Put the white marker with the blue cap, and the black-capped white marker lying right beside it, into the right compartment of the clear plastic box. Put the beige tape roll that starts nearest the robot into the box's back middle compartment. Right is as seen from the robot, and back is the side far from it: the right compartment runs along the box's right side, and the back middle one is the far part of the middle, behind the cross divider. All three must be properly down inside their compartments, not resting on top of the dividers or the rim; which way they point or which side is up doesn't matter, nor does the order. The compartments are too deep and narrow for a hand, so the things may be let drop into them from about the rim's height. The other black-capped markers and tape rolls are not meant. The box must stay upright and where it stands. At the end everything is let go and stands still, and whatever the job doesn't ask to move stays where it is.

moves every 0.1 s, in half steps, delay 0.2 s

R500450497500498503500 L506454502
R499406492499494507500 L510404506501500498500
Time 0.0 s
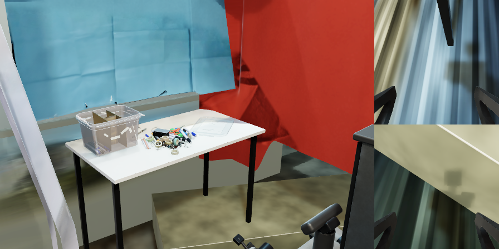C520 R562829648462565565573478565089e631777551 L454829555440566546574523563089e539777473

R498376496502494510500 L509374511
R504386493500494506500 L506374508503502500500
R500392487498492506500 L506380505
R501390490499492507500 L502376504502500501500e482488518
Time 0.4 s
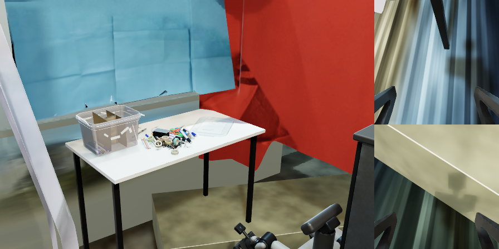C520 R561806647457563565572480566089e635776553 L459811556444568547576520562089e538776472

R501384493501494508500 L503372508503502500500e478484526
R497380492501492508500 L505372510
R495382490501492508500 L505370510504500501500
R497380492502492507500 L506372508
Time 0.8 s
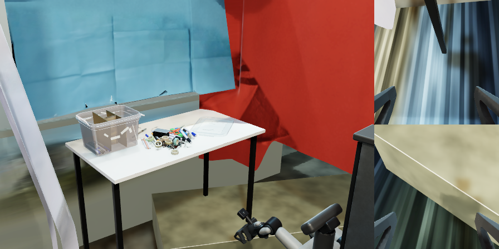C520 R562784645452561563571484569089e636773557 L461788557446570547577519561089e533773475

R495382490499492507500 L508370509504500498500
R497378492501492508500 L511370512
R495378490501492508500 L498366506508504506500
R497424492499494504500 L495416496499498502500
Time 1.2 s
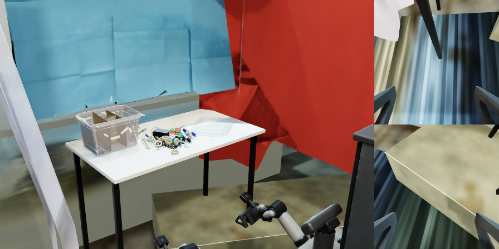C520 R561760644446557562569487572089e635767563 L464764560448569551579515560089e526765479

R498416493502496504500 L498418496502502504500
R499446492 L503438497500500500500
R500468494e526442494 L503462497495494496500
R498442493497494503500e523432504 L504438501500500500500
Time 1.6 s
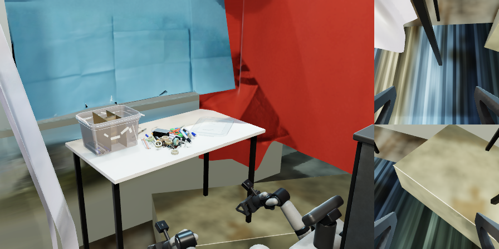C520 R561745643443555561568488573089e635757565 L464751560448568552579515559089e523754479

R507454498 L509444502497498497500
R503414500502498504500 L506420502504502501500
R498440493 L504436501502500501500
R498468493 L506458500495496496500
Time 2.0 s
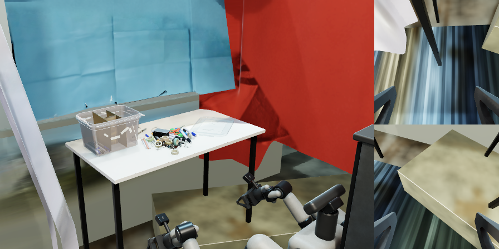C520 R561736642441554560566490574089e638747564 L465743560449569552579514559089e523745479

R497442492499494504500e521434503 L503438500500500500500
R498452493497496503500e526432501 L509446502498500499500
R505464504 L504462498495494496500
R504442501500498503500 L506436502500500500500
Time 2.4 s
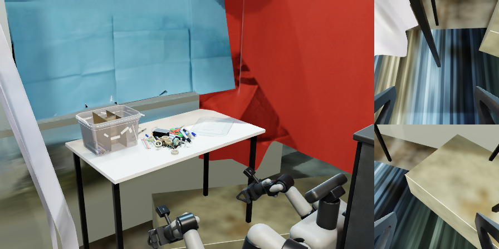C520 R560727640437552558564492576089e640738564 L466734560450569553580513559089e524736479

R504456495 L509442502498498496500
R501418496500496503500 L506420502504502501500
R498438493 L504434501502500501500
R497466495 L506458500494496498500
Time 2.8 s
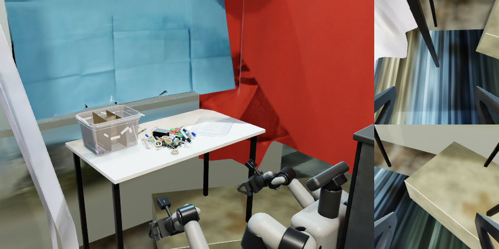C520 R561718641437551558565493576089e642728563 L467725560451569553580512559089e525727480

R497442492499496504500e518432500 L503438500500500500500
R499454492e523432498 L509446502498498496500
R503416500503496503500 L506420502504502501500
R504440501 L503434500500498500500
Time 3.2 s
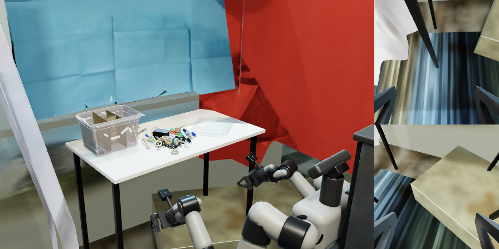C520 R560709639434550556562495578089e644718563 L469716561452570553581512558089e526717480

R503470497 L504458498495494496500
R499442492499496504500 L503438500500498500500
R498452490 L510446501495498496500
R497414492500496506500 L507420504504504501500
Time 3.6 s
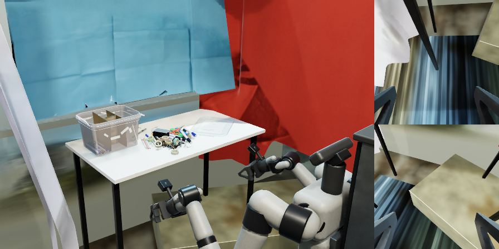C520 R561701640434549556562495578089e646707563 L469708561452570553580511559089e527708480

R495438493 L507436504501500498500
R497468495e519438490 L506458500494494498500
R498442493497494503500e514432499 L501436498500498500500
R502456491496496499500 L509446502500500497500
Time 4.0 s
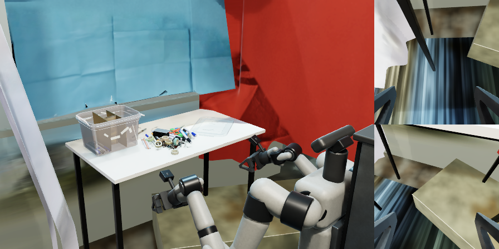C520 R560688639431546555561496579089e647696562 L471697562452570554581510558089e528697480

R501464498 L503462500495496496500
R500436494502496504500 L500434500500500500500
R499452492 L509444502497498497500
R498416493500494506500 L506420502503502503500
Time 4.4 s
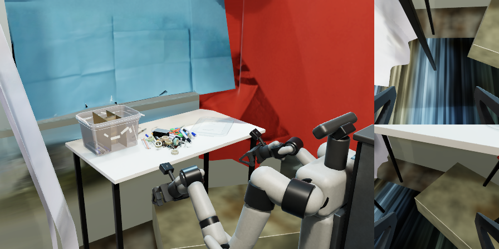C520 R561680639430546555560497580089e649687561 L472689562454571554581509558089e529688481

R498438493 L504436501500500500500
R498468493e522434493 L506458500495496496500
R498442493499496502500e518428500 L503436500500500500500
R502456494 L510446501498498496500
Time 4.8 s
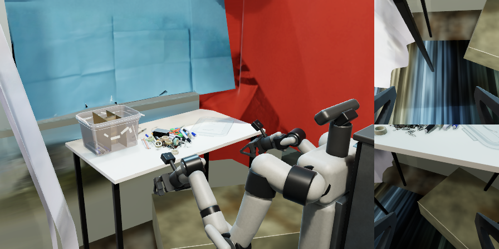C520 R560670638427543553558498582089e651677561 L473679563454571554581509557089e529679481

R501416498502498504500 L506420502504502501500
R501436496 L504436501500500500500
R500466494 L504458501494496498500
R490444499500496503500 L507436511500500500500
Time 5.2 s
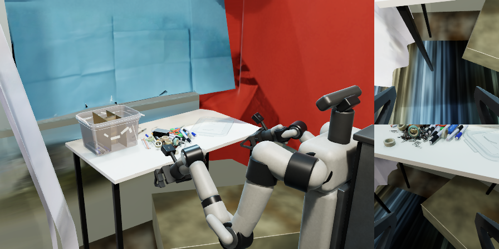C520 R560660638426542553558499582089e652667560 L475670563456570556582507556089e530671481

R490454499e510430501 L512446510498500496500
R483418504503496505500 L514422517506502500500
R489446501 L514436514500500497500
R474428509502498507500 L519424530500502497500
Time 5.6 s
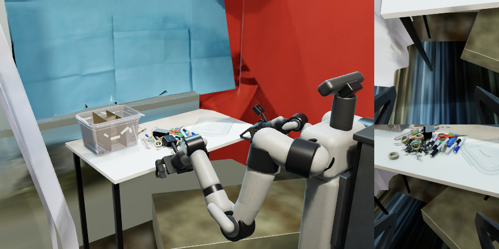C520 R558649638424539552556499583089e652656561 L477661566457571556583506556089e531660483

R456406521504498511500 L528404547507508501500
R467424517505498510500 L520422535504502498500
R465414520508500509500 L517418536504502498500
R456416523503500508500 L528410547504506498500
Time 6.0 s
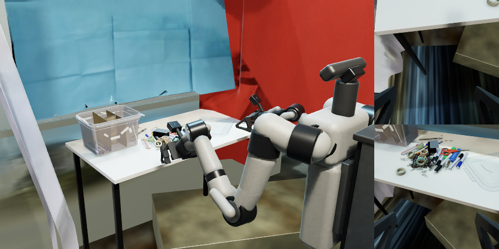C520 R552636641422533552555499583089e648644564 L481648572460570559585503553089e532649487

R444388529507500514500 L536390562507510498500
R443368533513500516500 L531380563508508499500
R466422518506500508500 L517420536
R490468505 L505460512
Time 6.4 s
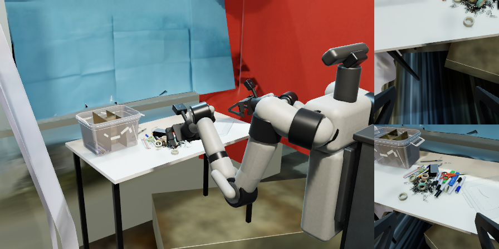C520 R542617647419524554555499583089e643634567 L488632583466568565588499547089e533638493

L496488499
R500510497 L497498497
R498510499 L498498499
R497508497
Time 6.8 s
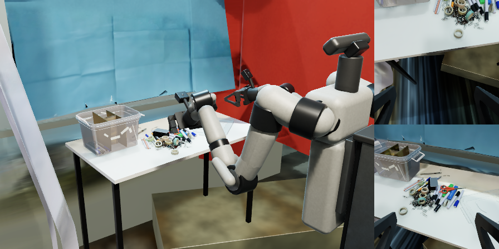C520 R542614647419524554555499583089e641629569 L488629584466568565588499547089e533633495

hold
hold
hold
hold
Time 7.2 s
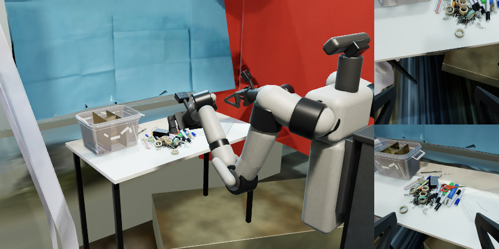C520 R541615647419524554555499583089e641629569 L488629584465568565588500548089e533633496

B505498500
B509496499
B514494499
B517492498
B518492498
B518492498
B518492498
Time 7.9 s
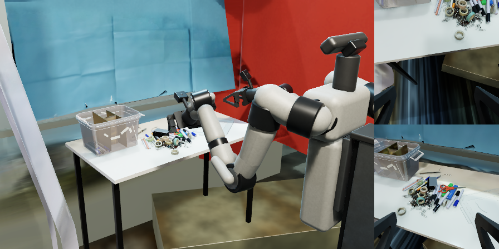C520 R541616651419524554556499583089e640629572 L487629588465568565588500547089e533633499

B518492498
B518492498
B518492497
B518492497
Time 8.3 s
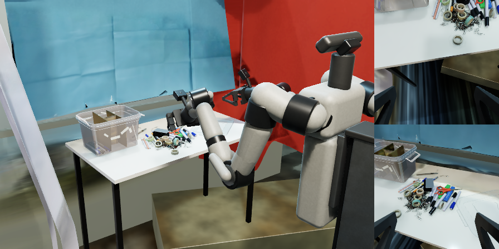C520 R540616656420524554556499583089e639629577 L486629593466568565588500547089e531633504

B518491498
B518491498
B518491498
B518492498
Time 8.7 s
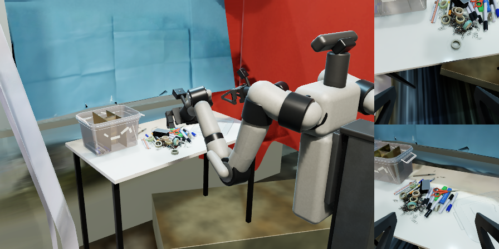C520 R539616661420524555556499583089e638629582 L485629599466568565588500547089e530633510

B518492497
B517492497
B517492498
B517492498
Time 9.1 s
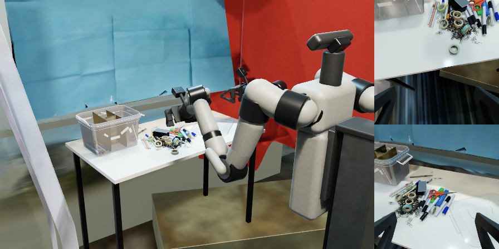C520 R539616667420524555557499582089e637629586 L485629605466568565589500546089e529633515

B518492498
B518492498
B518492498
B518492498
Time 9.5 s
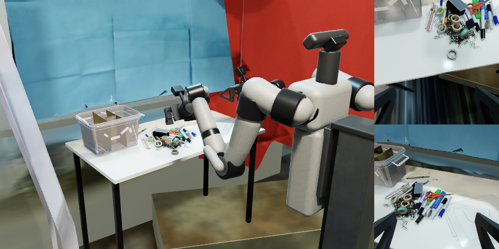C520 R538616671420524556557499582089e636629591 L484629610467568566589500546089e527633520

B518492497
B518492497
B518492497
B518492498
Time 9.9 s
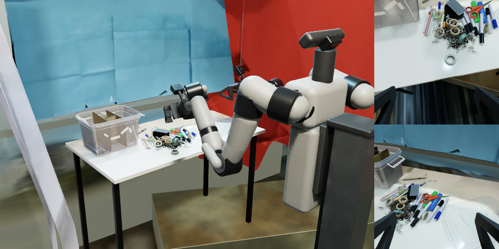C520 R538616677421524556558499582089e635629595 L483629615467568566589500545089e526633525

B518492498
B518491498
B518491498
B518491498
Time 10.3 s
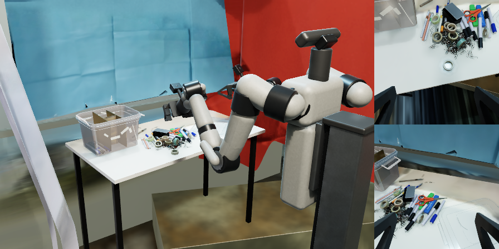C520 R537616681421524556558499581089e634629599 L482629620467568566589500545089e525633530

B518492498
B518492497
B518492497
B518492498
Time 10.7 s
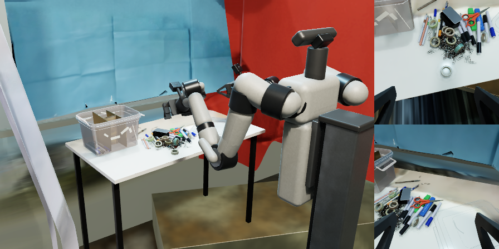C520 R537616686421524557558499581089e634629604 L482629625468568566590500544089e524633535

B518492498
B518492498
B518492497
B518492498
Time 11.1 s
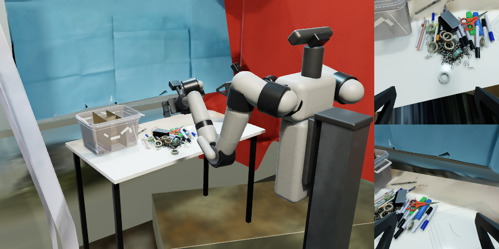C520 R536616691422524557559499581089e633629609 L481629631468568566590500544089e523633540

B518492498
B518492498
B518492498
B518492497
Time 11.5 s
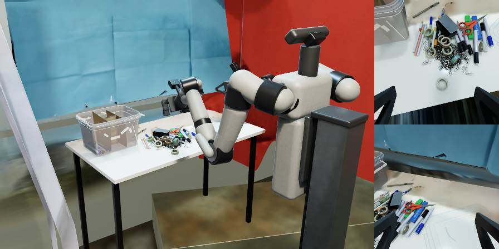C520 R536616696422524557559499581089e632629613 L480629636468568566590500544089e522633546

B518492497
B517492498
B517492498
B517492498
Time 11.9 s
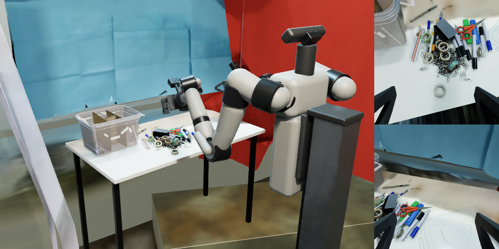C520 R536616701422524558560499580089e631629618 L479629641469568566590500543089e520633551

B518492498
B518492498
B518491498
B518491497
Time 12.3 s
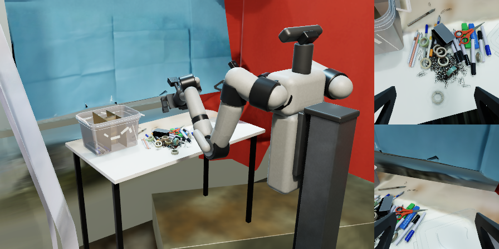C520 R535616706422524558560499580089e630629623 L479629646469568567590500543089e520633556

B518491497
B518492498
B518492498
B518492498
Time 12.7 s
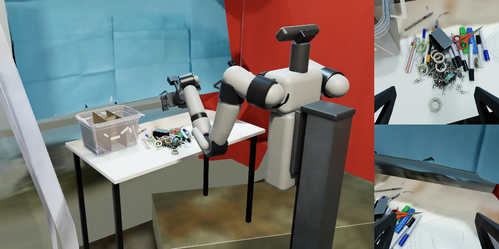C520 R535616712423524559560499580089e630629627 L478629652469568567591500542089e519633561

B518492498
B518492498
B518492498
B518492498
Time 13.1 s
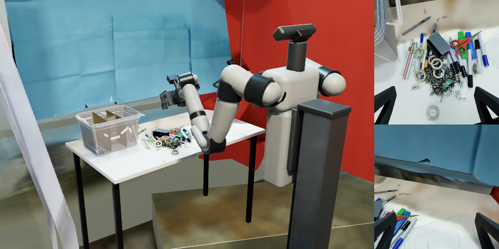C520 R535616717423524559561499580089e629629632 L478629657469568567591500542089e517633566

B518492497
B518492497
B518492498
B518492498
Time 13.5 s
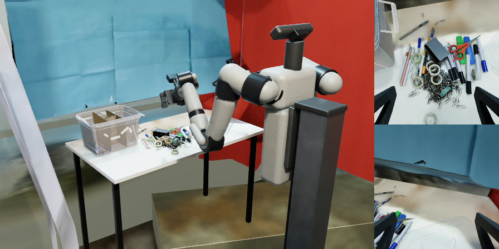C520 R535616722423524559561499579089e628629637 L477629663470568567591500541089e516633571

B518492498
B518492498
B518492498
B518492497
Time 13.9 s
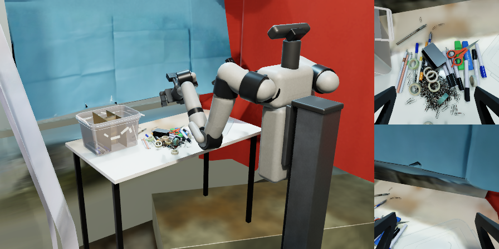C520 R534616727424524560561499579089e628629642 L476629669470568567591500541089e515633577

B518492497
B518492498
B518492498
B518492498
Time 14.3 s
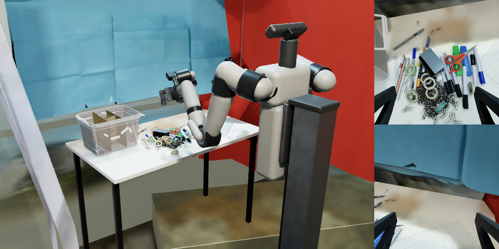C520 R534616732424524560562499579089e627629646 L476629673470568567591500540089e514633582

B518492498
B518492497
B518491498
B518491498
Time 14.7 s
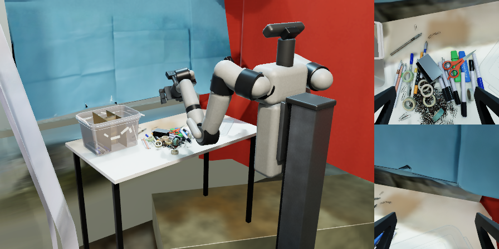C520 R534616737424524560562499578089e626629651 L476629679471568567592500540089e514633587

B518492498
B518492498
B518492497
B518492497
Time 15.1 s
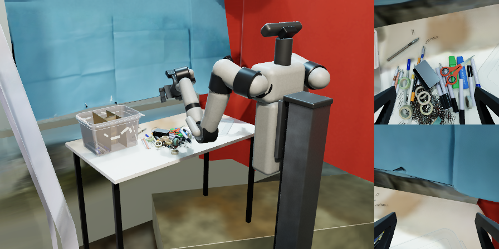C520 R534616743424524561563499578089e626629656 L475629685471568568592500540089e513633593

B518492498
B518492498
B518492498
B513494498
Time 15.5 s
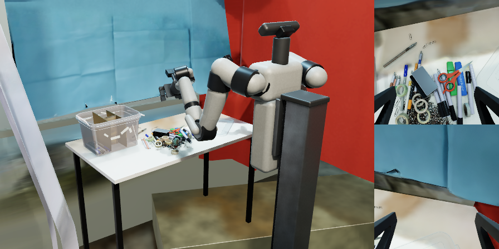C520 R533616748425524561563499578089e625629660 L475629690471568568592500539089e512633598

B508496499
hold
hold
hold
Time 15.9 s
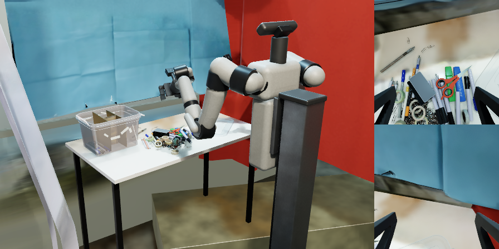C520 R533616750425524561563499578089e625629663 L474629693472568568592500539089e512633601

hold
L519520508494498498460
L539542515487498494460
L553554518485500490462
L547550516485498490483
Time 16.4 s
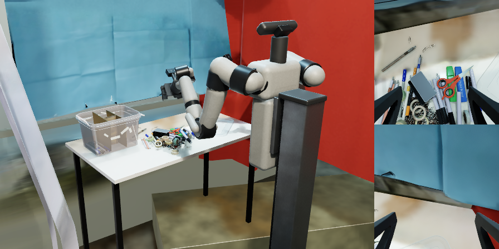C520 R533615751425523562563499577089e625628663 L478633695471571565592501540054e514633602

L548550519485498490500
L551550518485500490500
R500504500 L549550517484500491500
L550554516482498490500
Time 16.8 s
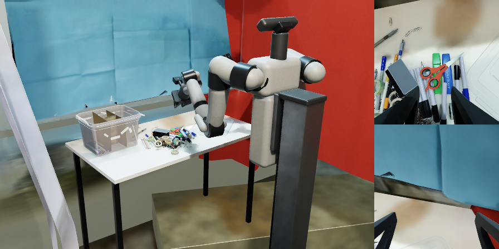C520 R534615751425524562564499577089e625626662 L487643698475578557591500541036e523633606

L550552516482498490500
L544556514481498489500
L538558512481498489500
L532556510484498489500
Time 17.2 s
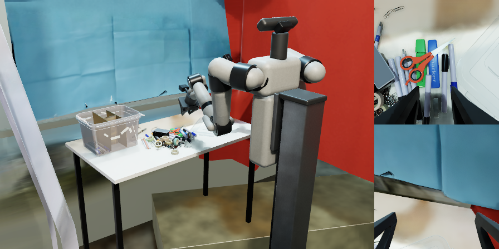C520 R534615751425524562564499577089e625626662 L496657701478586545591501542036e531632611

L521534508490500493500
L508530503492498494500
L500530503492496494500
L499530502492498494500
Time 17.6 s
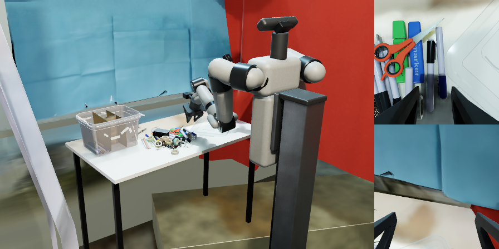C520 R534615751425524562564499577089e625626662 L501664702483591538591500542036e534630614

L498516506495498497500
L499512509497498498500e516486519
L500510507497498498500e520488517
L510510507
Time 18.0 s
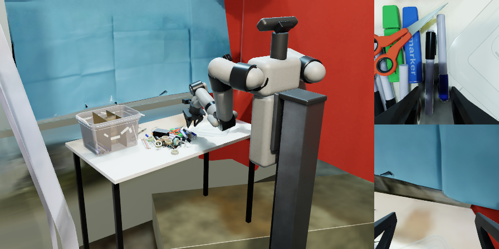C520 R534615751425524562564499577089e625626662 L499670702483593532590502544036e534628617

L510518502497500493500
L504520498495498494500
L502514501
L500500507
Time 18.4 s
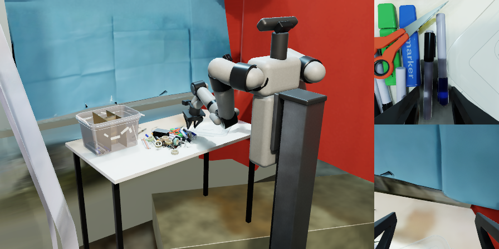C520 R534615751425524562564499577089e625626662 L501674701486595528590500544036e536627618

L499494509e507492507
L500494507e507492507
L505496506
L505500503
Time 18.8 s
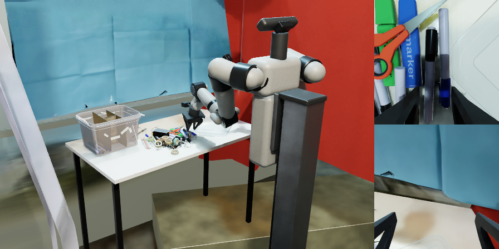C520 R534615751425524562564499577089e625626662 L500673702485595528590501544036e536627619

L503502502
L502500501
hold
L502506504497500498500
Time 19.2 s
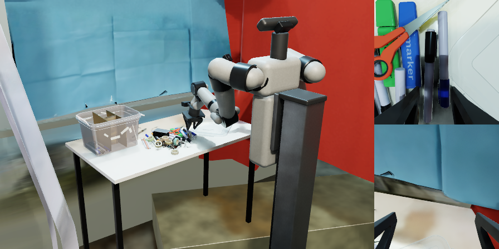C520 R534615751425524562564499577089e625626662 L500673702485595529590501544036e537626620

L501508506
L498504506497500498500
L494500508497500500500
L497502508496500499500
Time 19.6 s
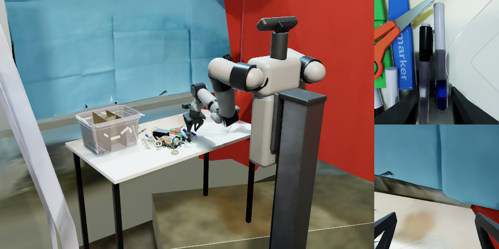C520 R534615751425524562564499577089e625626662 L501676702488596526590499544036e537625620

L498500506
L492500504497500500500
L493504503
L494504501497500500500
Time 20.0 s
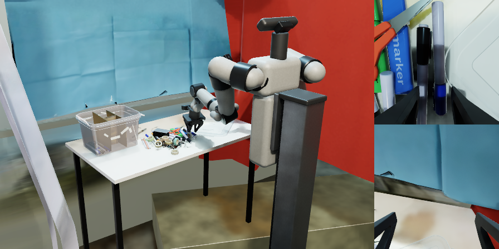C520 R534615751425524562564499577089e625626662 L501678703489597524590499544036e536623622

L497508500496500499500
L498512499494500498500
L500500500500500500500
L500500500
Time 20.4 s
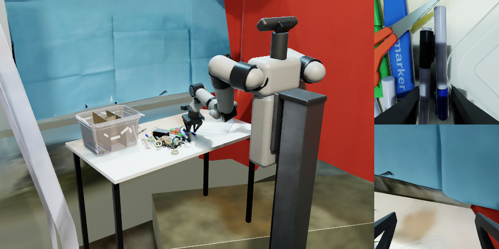C520 R534615751425524562564499577089e625626662 L501679704489597522590500544036e535622623

L502504497
hold
hold
L498500496496500499494
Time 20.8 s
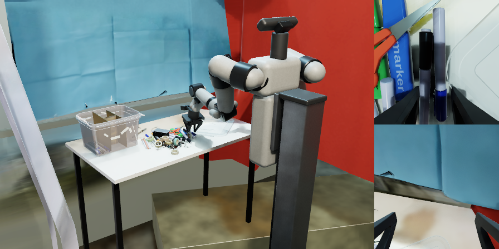C520 R534615751425524562564499577089e625626662 L501679704490597523590499545036e535621624

L493500493494502498494
L493504493494502498500
L493506493
L495506494
L496506495
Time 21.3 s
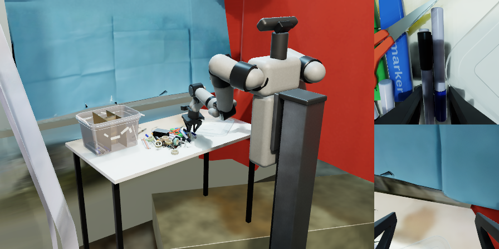C520 R534615751425524562564499577089e625626662 L501679704491597521590499543030e534620624

L495506497
L494506498
L494504498
L494504498
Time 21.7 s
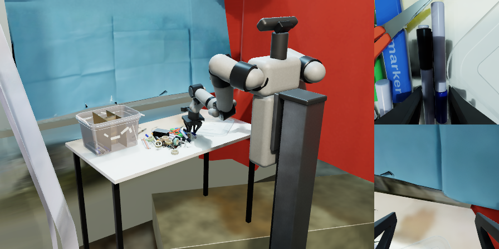C520 R534615751425524562564499577089e625626662 L501681703491597521590499543030e534620624

L494506498
L494506498
L500500500
L500500500
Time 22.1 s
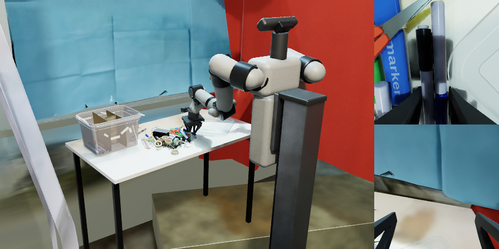C520 R534615751425524562564499577089e625626662 L501681704491597521590499543030e534620625

hold
L497502498
L497502498500500500490
L497502498500500500490
L501500498500500500494
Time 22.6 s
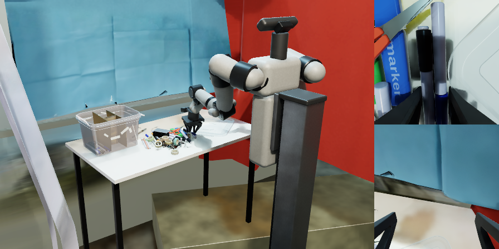C520 R534615751425524562564499577089e625626662 L501681704491597521590499543026e534620625

L500500500500500500495
L500500500500500500495
L501500498500500500505
L503492495502500501500
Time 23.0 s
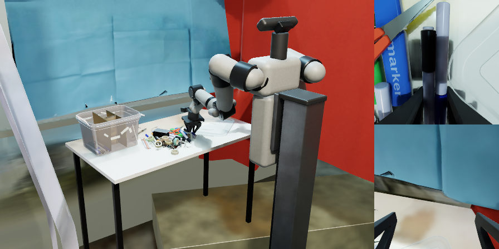C520 R534615751425524562564499577089e625626662 L501681704491597521590499543025e534621624

L504482491503502502500
L505466486508502506500
L500448493514502508500
L498432496522502510500
L489422495530500513500
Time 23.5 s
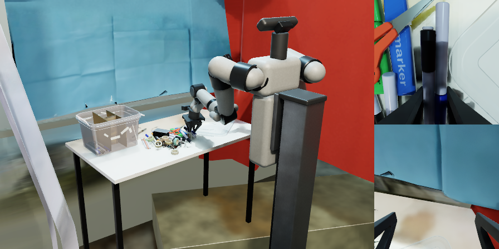C520 R534615751425524562564499577089e625626662 L501673702486594530591500543025e536627618

L465416488531498515500
L446416479529496515500
L427418476524496514500
L418422477521496512500
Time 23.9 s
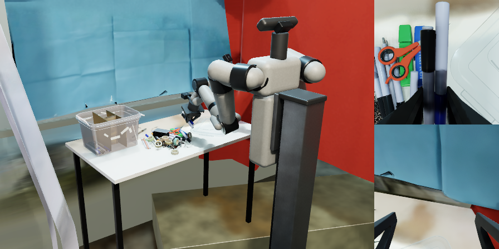C520 R534615751425524562564499577089e625626662 L494659700476585547589500545025e535632612

L406424474518494513500
L406414478520492514500
L410414482519494511500
L409414480519494511500
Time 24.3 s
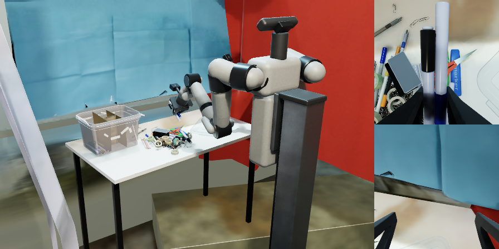C520 R534615751425524562564499577089e625626662 L475645694468576557587500549025e526633606

L418428482513494509500
L431446486507496505500
L438456488502496501500
L457468492
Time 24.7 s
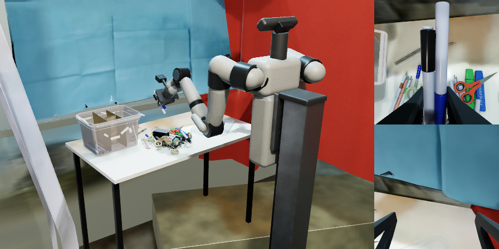C520 R534615751425524562564499577089e625626662 L458634690462570560584500554025e517631605

L458478490495496497500
L446488487491496491500
L427480479489492492500
L449476486491494499500
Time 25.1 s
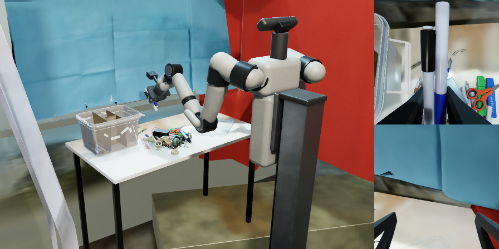C520 R534615751425524562564499577089e625626662 L448633688463574556582498557025e509625606

L447478485490494498500
L439486482487494494500
L427484476486492492500
L447478485491496496500
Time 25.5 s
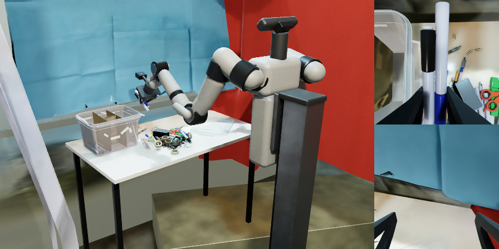C520 R534615751425524562564499577089e625626662 L436634684465581547579499561025e500616606

L463480494493500495500
L466490493493500495500
L463490494494498498500
L471488497497500498500
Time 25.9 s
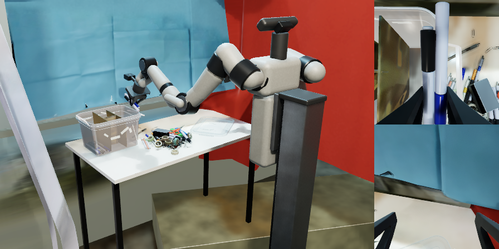C520 R534615751425524562564499577089e625626662 L428634681468585541578499563025e494607606

L479484502497502498500
L482484502
L486482503499500502500
L486486503
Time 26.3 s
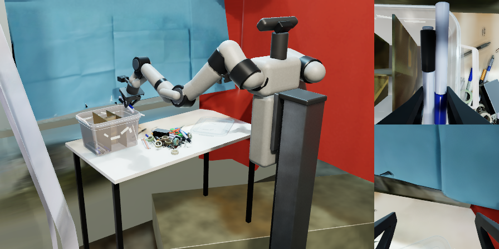C520 R534615751425524562564499577089e625626662 L424635679470587538577499563025e491601606

L484488501497500501500e483462496
L484486499e483456496
L485480497499500502500
L488480499
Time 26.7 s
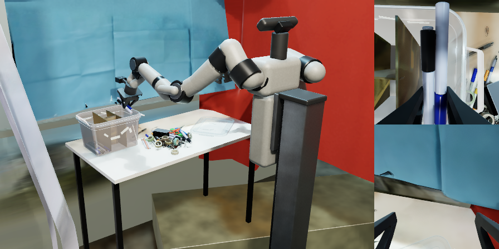C520 R534615751425524562564499577089e625626662 L422637679472589537577498563025e489597606

L498482506
L502486508
L503488507
L503486507
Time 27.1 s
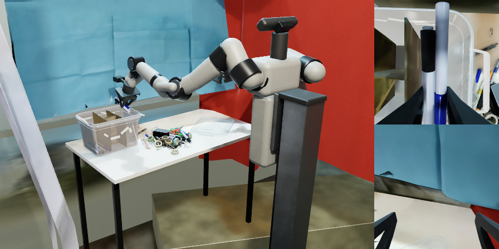C520 R534615751425524562564499577089e625626662 L420635678470589536577500564025e488594606

L501488506
L501492503
L501494503
hold
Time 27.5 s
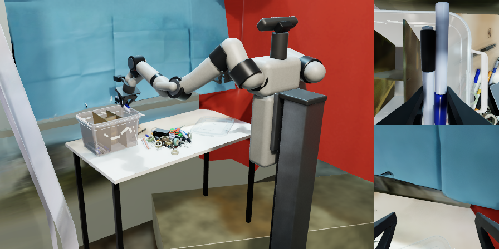C520 R534615751425524562564499577089e625626662 L420634679470588536577500564025e488594606

hold
L498516496
L496532495
L495546494
L498554492
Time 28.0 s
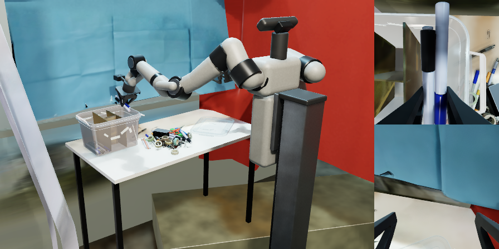C520 R534615751425524562564499577089e625626662 L420636679470588538578500563025e488595605

L498538492
L499520494
L498508496499500502526
L497502498499500502526e496492495
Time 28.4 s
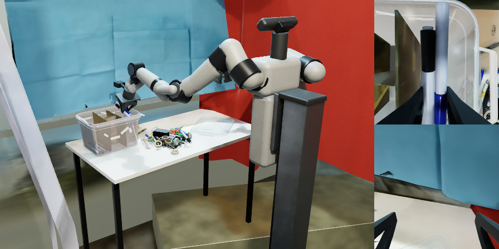C520 R534615751425524562564499577089e625626662 L420642679471588537578499563025e488597604

L495502497497500501516e495490497
L493500495
L494496498
hold
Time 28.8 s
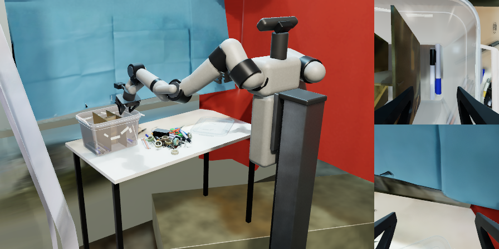C520 R534615751425524562564499577089e625626662 L420643678471589536578500563049e488596604

hold
L525468485511508508511
L550438474521514515511
L564456454521524512507e500592395
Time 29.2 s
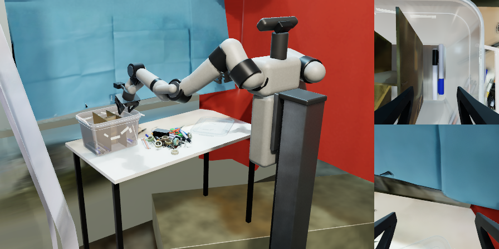C520 R534615751425524562564499577089e626626662 L421640679470586540579500561053e487600600

L563498444510532507500
L555522445503534502500
L551516458503536502500
L554508467506538502500
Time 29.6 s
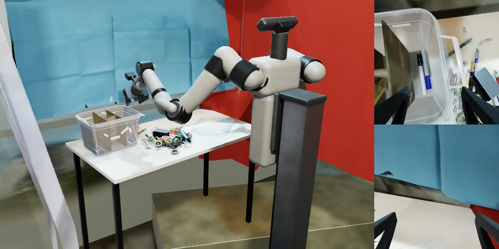C520 R534615751425524562564499577089e626626662 L435632671476578559592498540059e486611580

L554510464505538503500
L553516462503536502500
L553516459503536502500e492466409
L557522459502534501500e498468418
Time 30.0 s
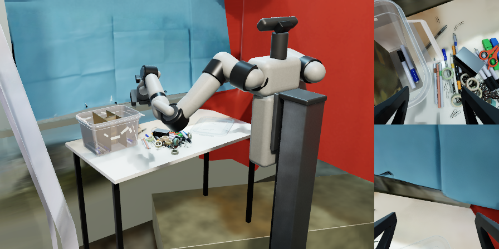C520 R534615751425524562564499577089e626626662 L445632667490574567599498517059e484609564

L560532456497532501500
L550532467496524499500
L548540470491516499500
L549544471490510500500
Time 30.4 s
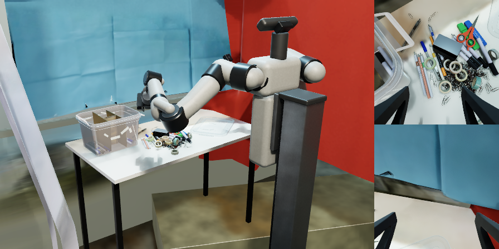C520 R534615751425524562564499577089e626626662 L456636660504573568600499495059e484606550

L556550468487510501500
L536538476490506500500
L529538476489502502500
L534546472486498503500
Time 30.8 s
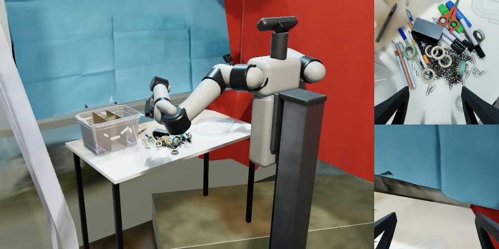C520 R534615751425524562564499577089e626626662 L466644655509577563599499488059e486606545

L546560469482500502500e503498492
L532546478486500500500e498490496
L529542479486500500500
L532550476483498503500
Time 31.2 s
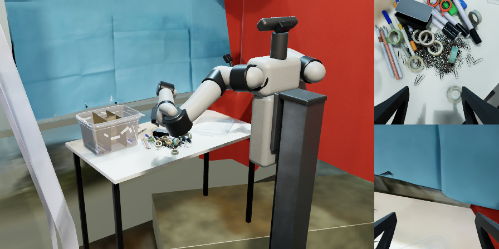C520 R534615751425524562564499577089e626626662 L473653651508583556599499488059e487607544

L542558475482500502500
L523538484489500502500
L512532494492500502500e494492508
L502532497491498503500e490488515
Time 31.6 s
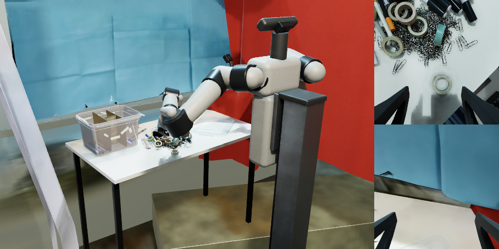C520 R534615751425524562564499577089e626626662 L480663646508588547599498488059e487607545

L501532496491498503500
L494520498492500504500
L498518499
L501518496494498501500
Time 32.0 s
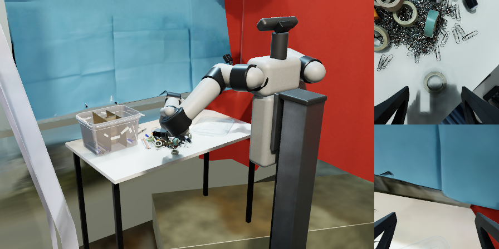C520 R534615751425524562564499577089e625626662 L481669646506591542599499488059e486607547

L502516497
L502516497494500501500e493490510
L499514497e492486511
L497510501496500502500
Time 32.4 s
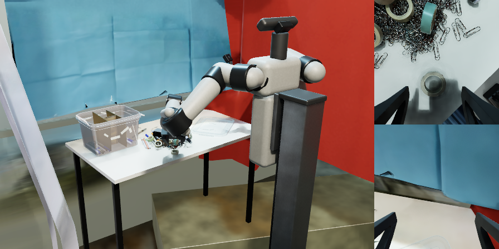C520 R534615751425524562564499577089e625626662 L482672645506592539599498488059e486607548

L496506499
L497504498
hold
hold
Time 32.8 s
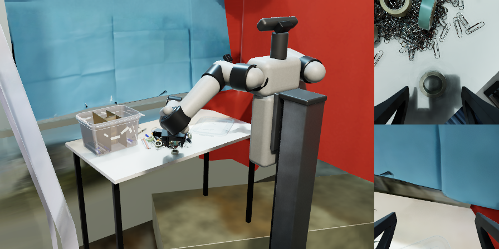C520 R534615751425524562564499577089e625626662 L482673645506592538599499488059e485607550

hold
L498506503
L498510506
L501508506
L499508504
L499510504
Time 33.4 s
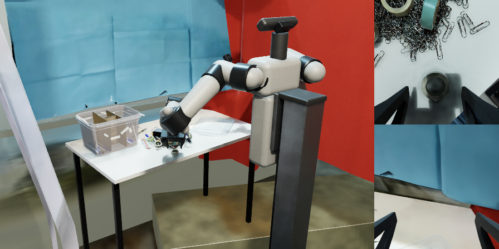C520 R534615751425524562564499577089e625626662 L481675646505593537599499488059e485607550

L502508504
L502508504e495490504
L502512504e495490504
L497508501
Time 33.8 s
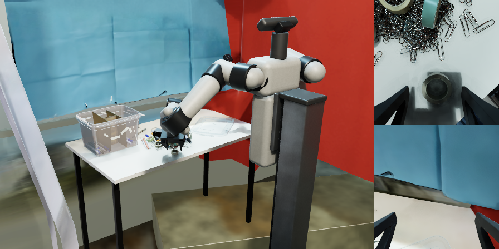C520 R534615751425524562564499577089e625626662 L481677646506593537599499488059e486608551

L496506499
L497510501
L500510500
L500508500
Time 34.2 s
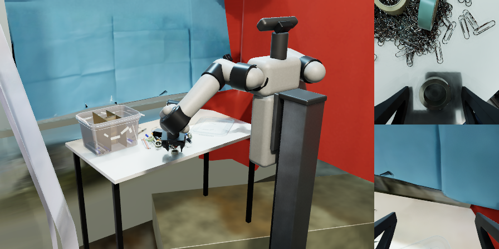C520 R534615751425524562564499577089e625626662 L481679646506593537599499488059e485607552

L503506502
L502506501
L503506499
L504508501
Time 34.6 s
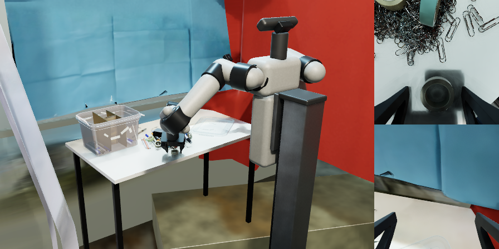C520 R534615751425524562564499577089e625626662 L480681646505593537599499488059e485608552

L503508499
L500500500
hold
hold
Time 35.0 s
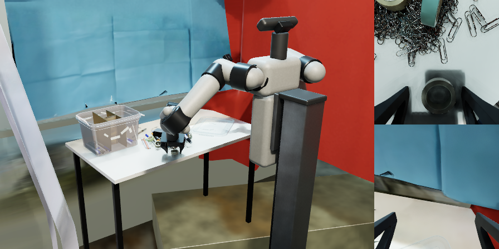C520 R534615751425524562564499577089e625626662 L480681646505593537599500488059e486608552

hold
L501502498500500500470
L501502498500500500470
L500500500500500500482
L501500498500500500494
L501500498500500500494
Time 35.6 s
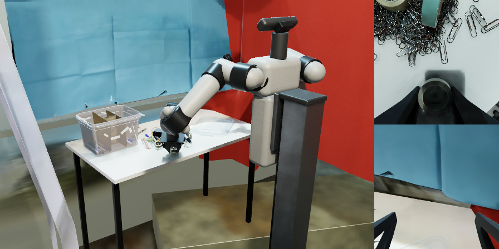C520 R534615751425524562564499577089e625626662 L480681646505593538599500488035e485608552

L502500501500500500494
L502490501500500500504
L501482498
L498464499500498500500
L496448499500496500500
L479424505515492503500
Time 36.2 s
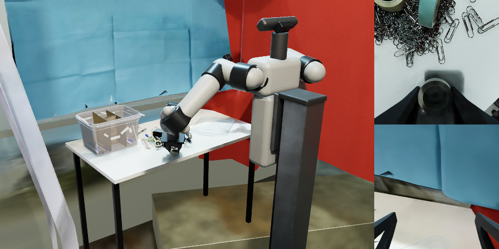C520 R534615751425524562564499577089e625626662 L481677646506592538599498489035e485606550

L472410509529488501500
L454412510531482504500
L448426508525476503500e493454468
L444426514527474504500e493464478
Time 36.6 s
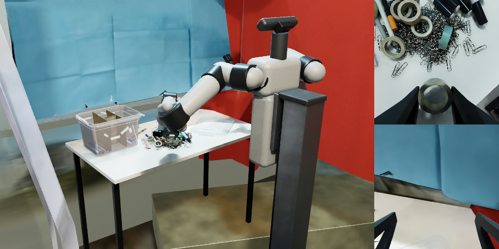C520 R534615751425524562564499577089e626626662 L474661650501585553600500497035e484602546

L431418518527472507500
L433420519525472505500
L440424519526474501500
L426420526528472502500
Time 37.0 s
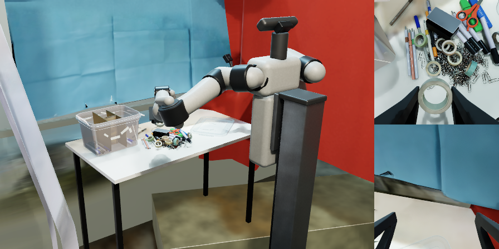C520 R534615751425524562564499577089e626626662 L462645654487573568599502516035e484599542

L415426528525468503500e506542531
L418448531515472503500e498536545
L430468531506480502500
L429480529502482501500
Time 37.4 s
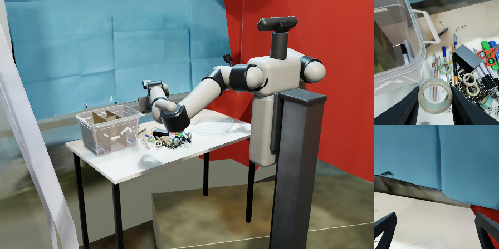C520 R534615751425524562564499577089e626626662 L445632660471561574593499537035e484603547

L447478520502486504500
L449480521502486504500e500520546
L440492524500484500500e501524559
L432494528499482497500
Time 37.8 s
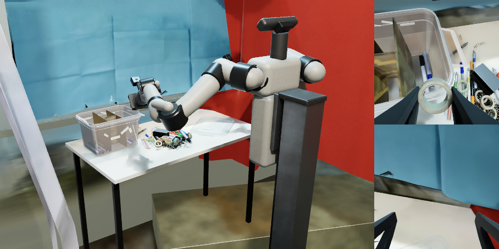C520 R534615751425524562564499577089e626626662 L434631663463560571589500546035e483605555

L457486524500490500500
L454480524501490503500
L441490525500486500500e502508564
L432490528500482500500e505508577
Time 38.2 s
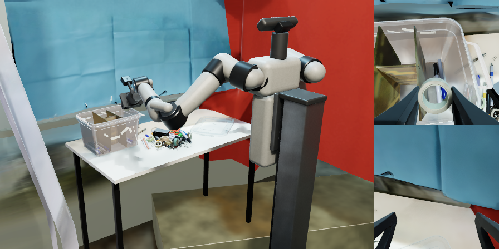C520 R534615751425524562564499577089e626626662 L421632667456562565583500556035e482607567

L459486528503488499500
L457486526503490499500
L445500527499488497500
L438502530498486499500e502472577
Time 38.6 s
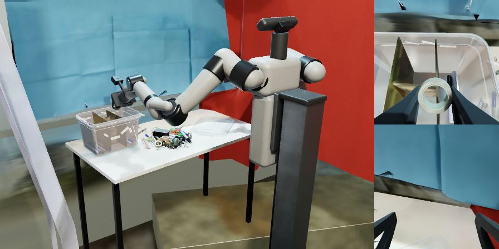C520 R534615751425524562564499577089e625626662 L411632670450562561577500564035e483607577

L459488530502492501500e507480563
L477496530502498497500
L475508519
L475510512498498499500
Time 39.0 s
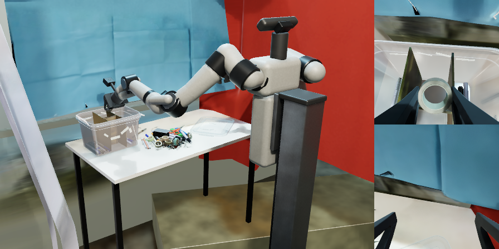C520 R534615751425524562564499577089e625626662 L401636675448564556573499569035e483602587

L487510515
L490502518499502497500
L491498516
L491494513e506484526
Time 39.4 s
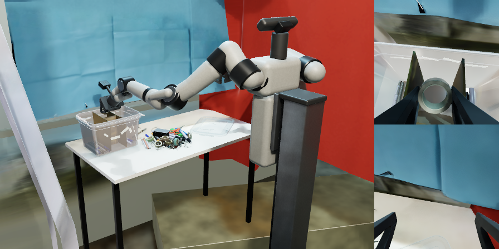C520 R534615751425524562564499577089e626626662 L396641675448567554572499570035e483598594

L494496515500500500500e508486527
L494502513
L492496512
L492486512
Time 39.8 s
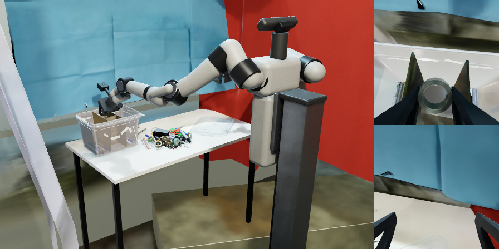C520 R534615751425524562564499577089e626626662 L395644676449568552572500570035e484595598

L494484508
L497486508
L498486506
L498488506
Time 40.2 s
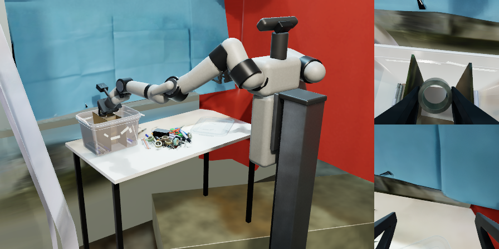C520 R534615751425524562564499577089e626626662 L394643676449567553572500570035e484593600

L499488504
L499488504
L500496500
hold
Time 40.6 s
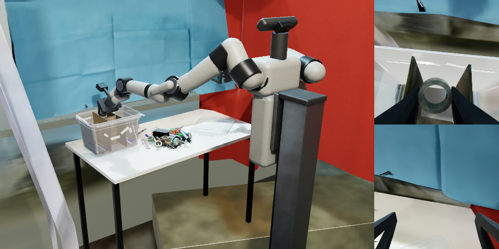C520 R534615751425524562564499577089e626626662 L394643677448567553572500570035e484592600

hold
hold
hold
hold
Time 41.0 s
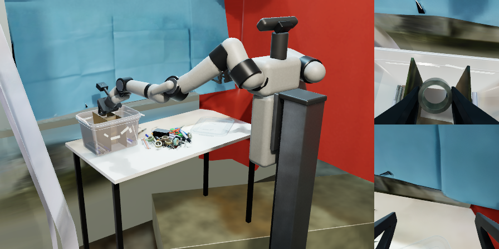C520 R534615751425524562564499577089e626626662 L394642677448567553572500570035e484592600

hold
hold
L500498500498500499520
L500500500498500499520
L501498503500500500514
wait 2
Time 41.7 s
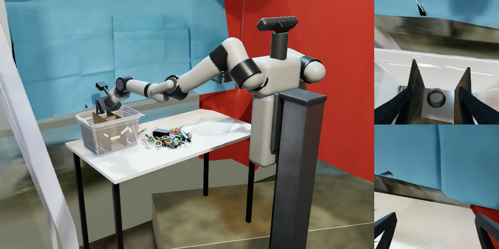C520 R534615751425524562564499577089e626626662 L394642677448567553572500570054e484592601

hold
hold
L512464496
L523428494500502500500
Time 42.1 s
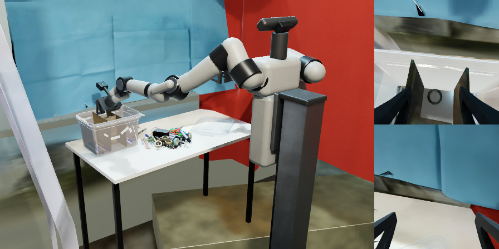C520 R534615751425524562564499577089e626626662 L394642677448567553572500570054e484593599

L537420485499510502526
L551438472497516501526
L566464468496518499515
L570472466496518499500e500544444
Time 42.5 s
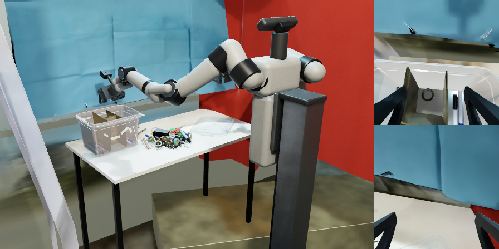C520 R534615751425524562564499577089e626626662 L405624678454566559578499562079e482598590

L539484476497510501500e503528471
L511500491
L501508496
L501508496
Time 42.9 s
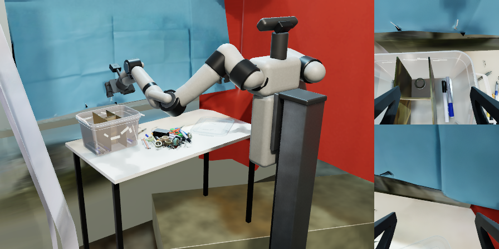C520 R534615751425524562564499577089e625626662 L412620674457566562582499558080e481602583

L499504497
L499504497
L501504498
hold
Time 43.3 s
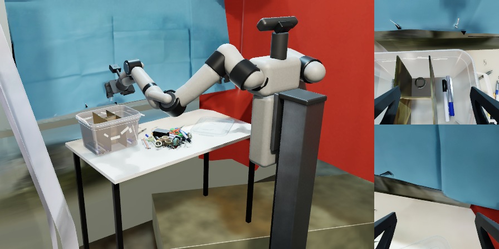C520 R534615751425524562564499577089e625626662 L411620674457566561582500558080e481602583

hold
hold
hold
hold
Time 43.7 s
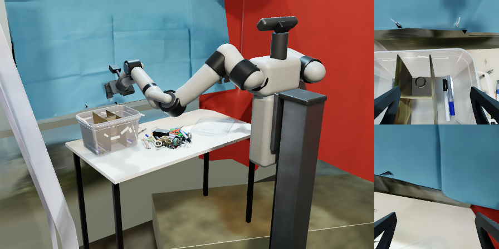C520 R534615751425524562564499577089e625626662 L411621674457566561582500558080e481602583

hold
hold
hold
hold
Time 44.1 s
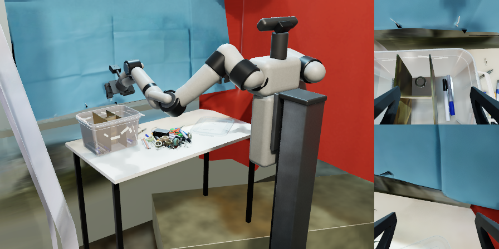C520 R534615751425524562564499577089e625626662 L411621674457566561582500558080e481602583

hold
hold
hold
hold
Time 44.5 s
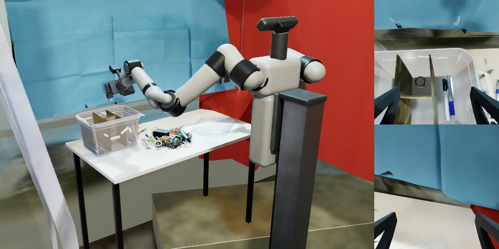C520 R534615751425524562564499577089e625626662 L411621674457566561582500558080e481602583

hold
hold
hold
hold
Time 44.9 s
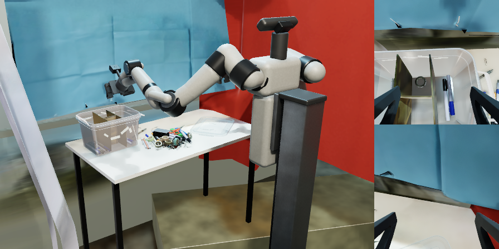C520 R534615751425524562564499577089e625626662 L411621674457566561582500558080e481602583

done
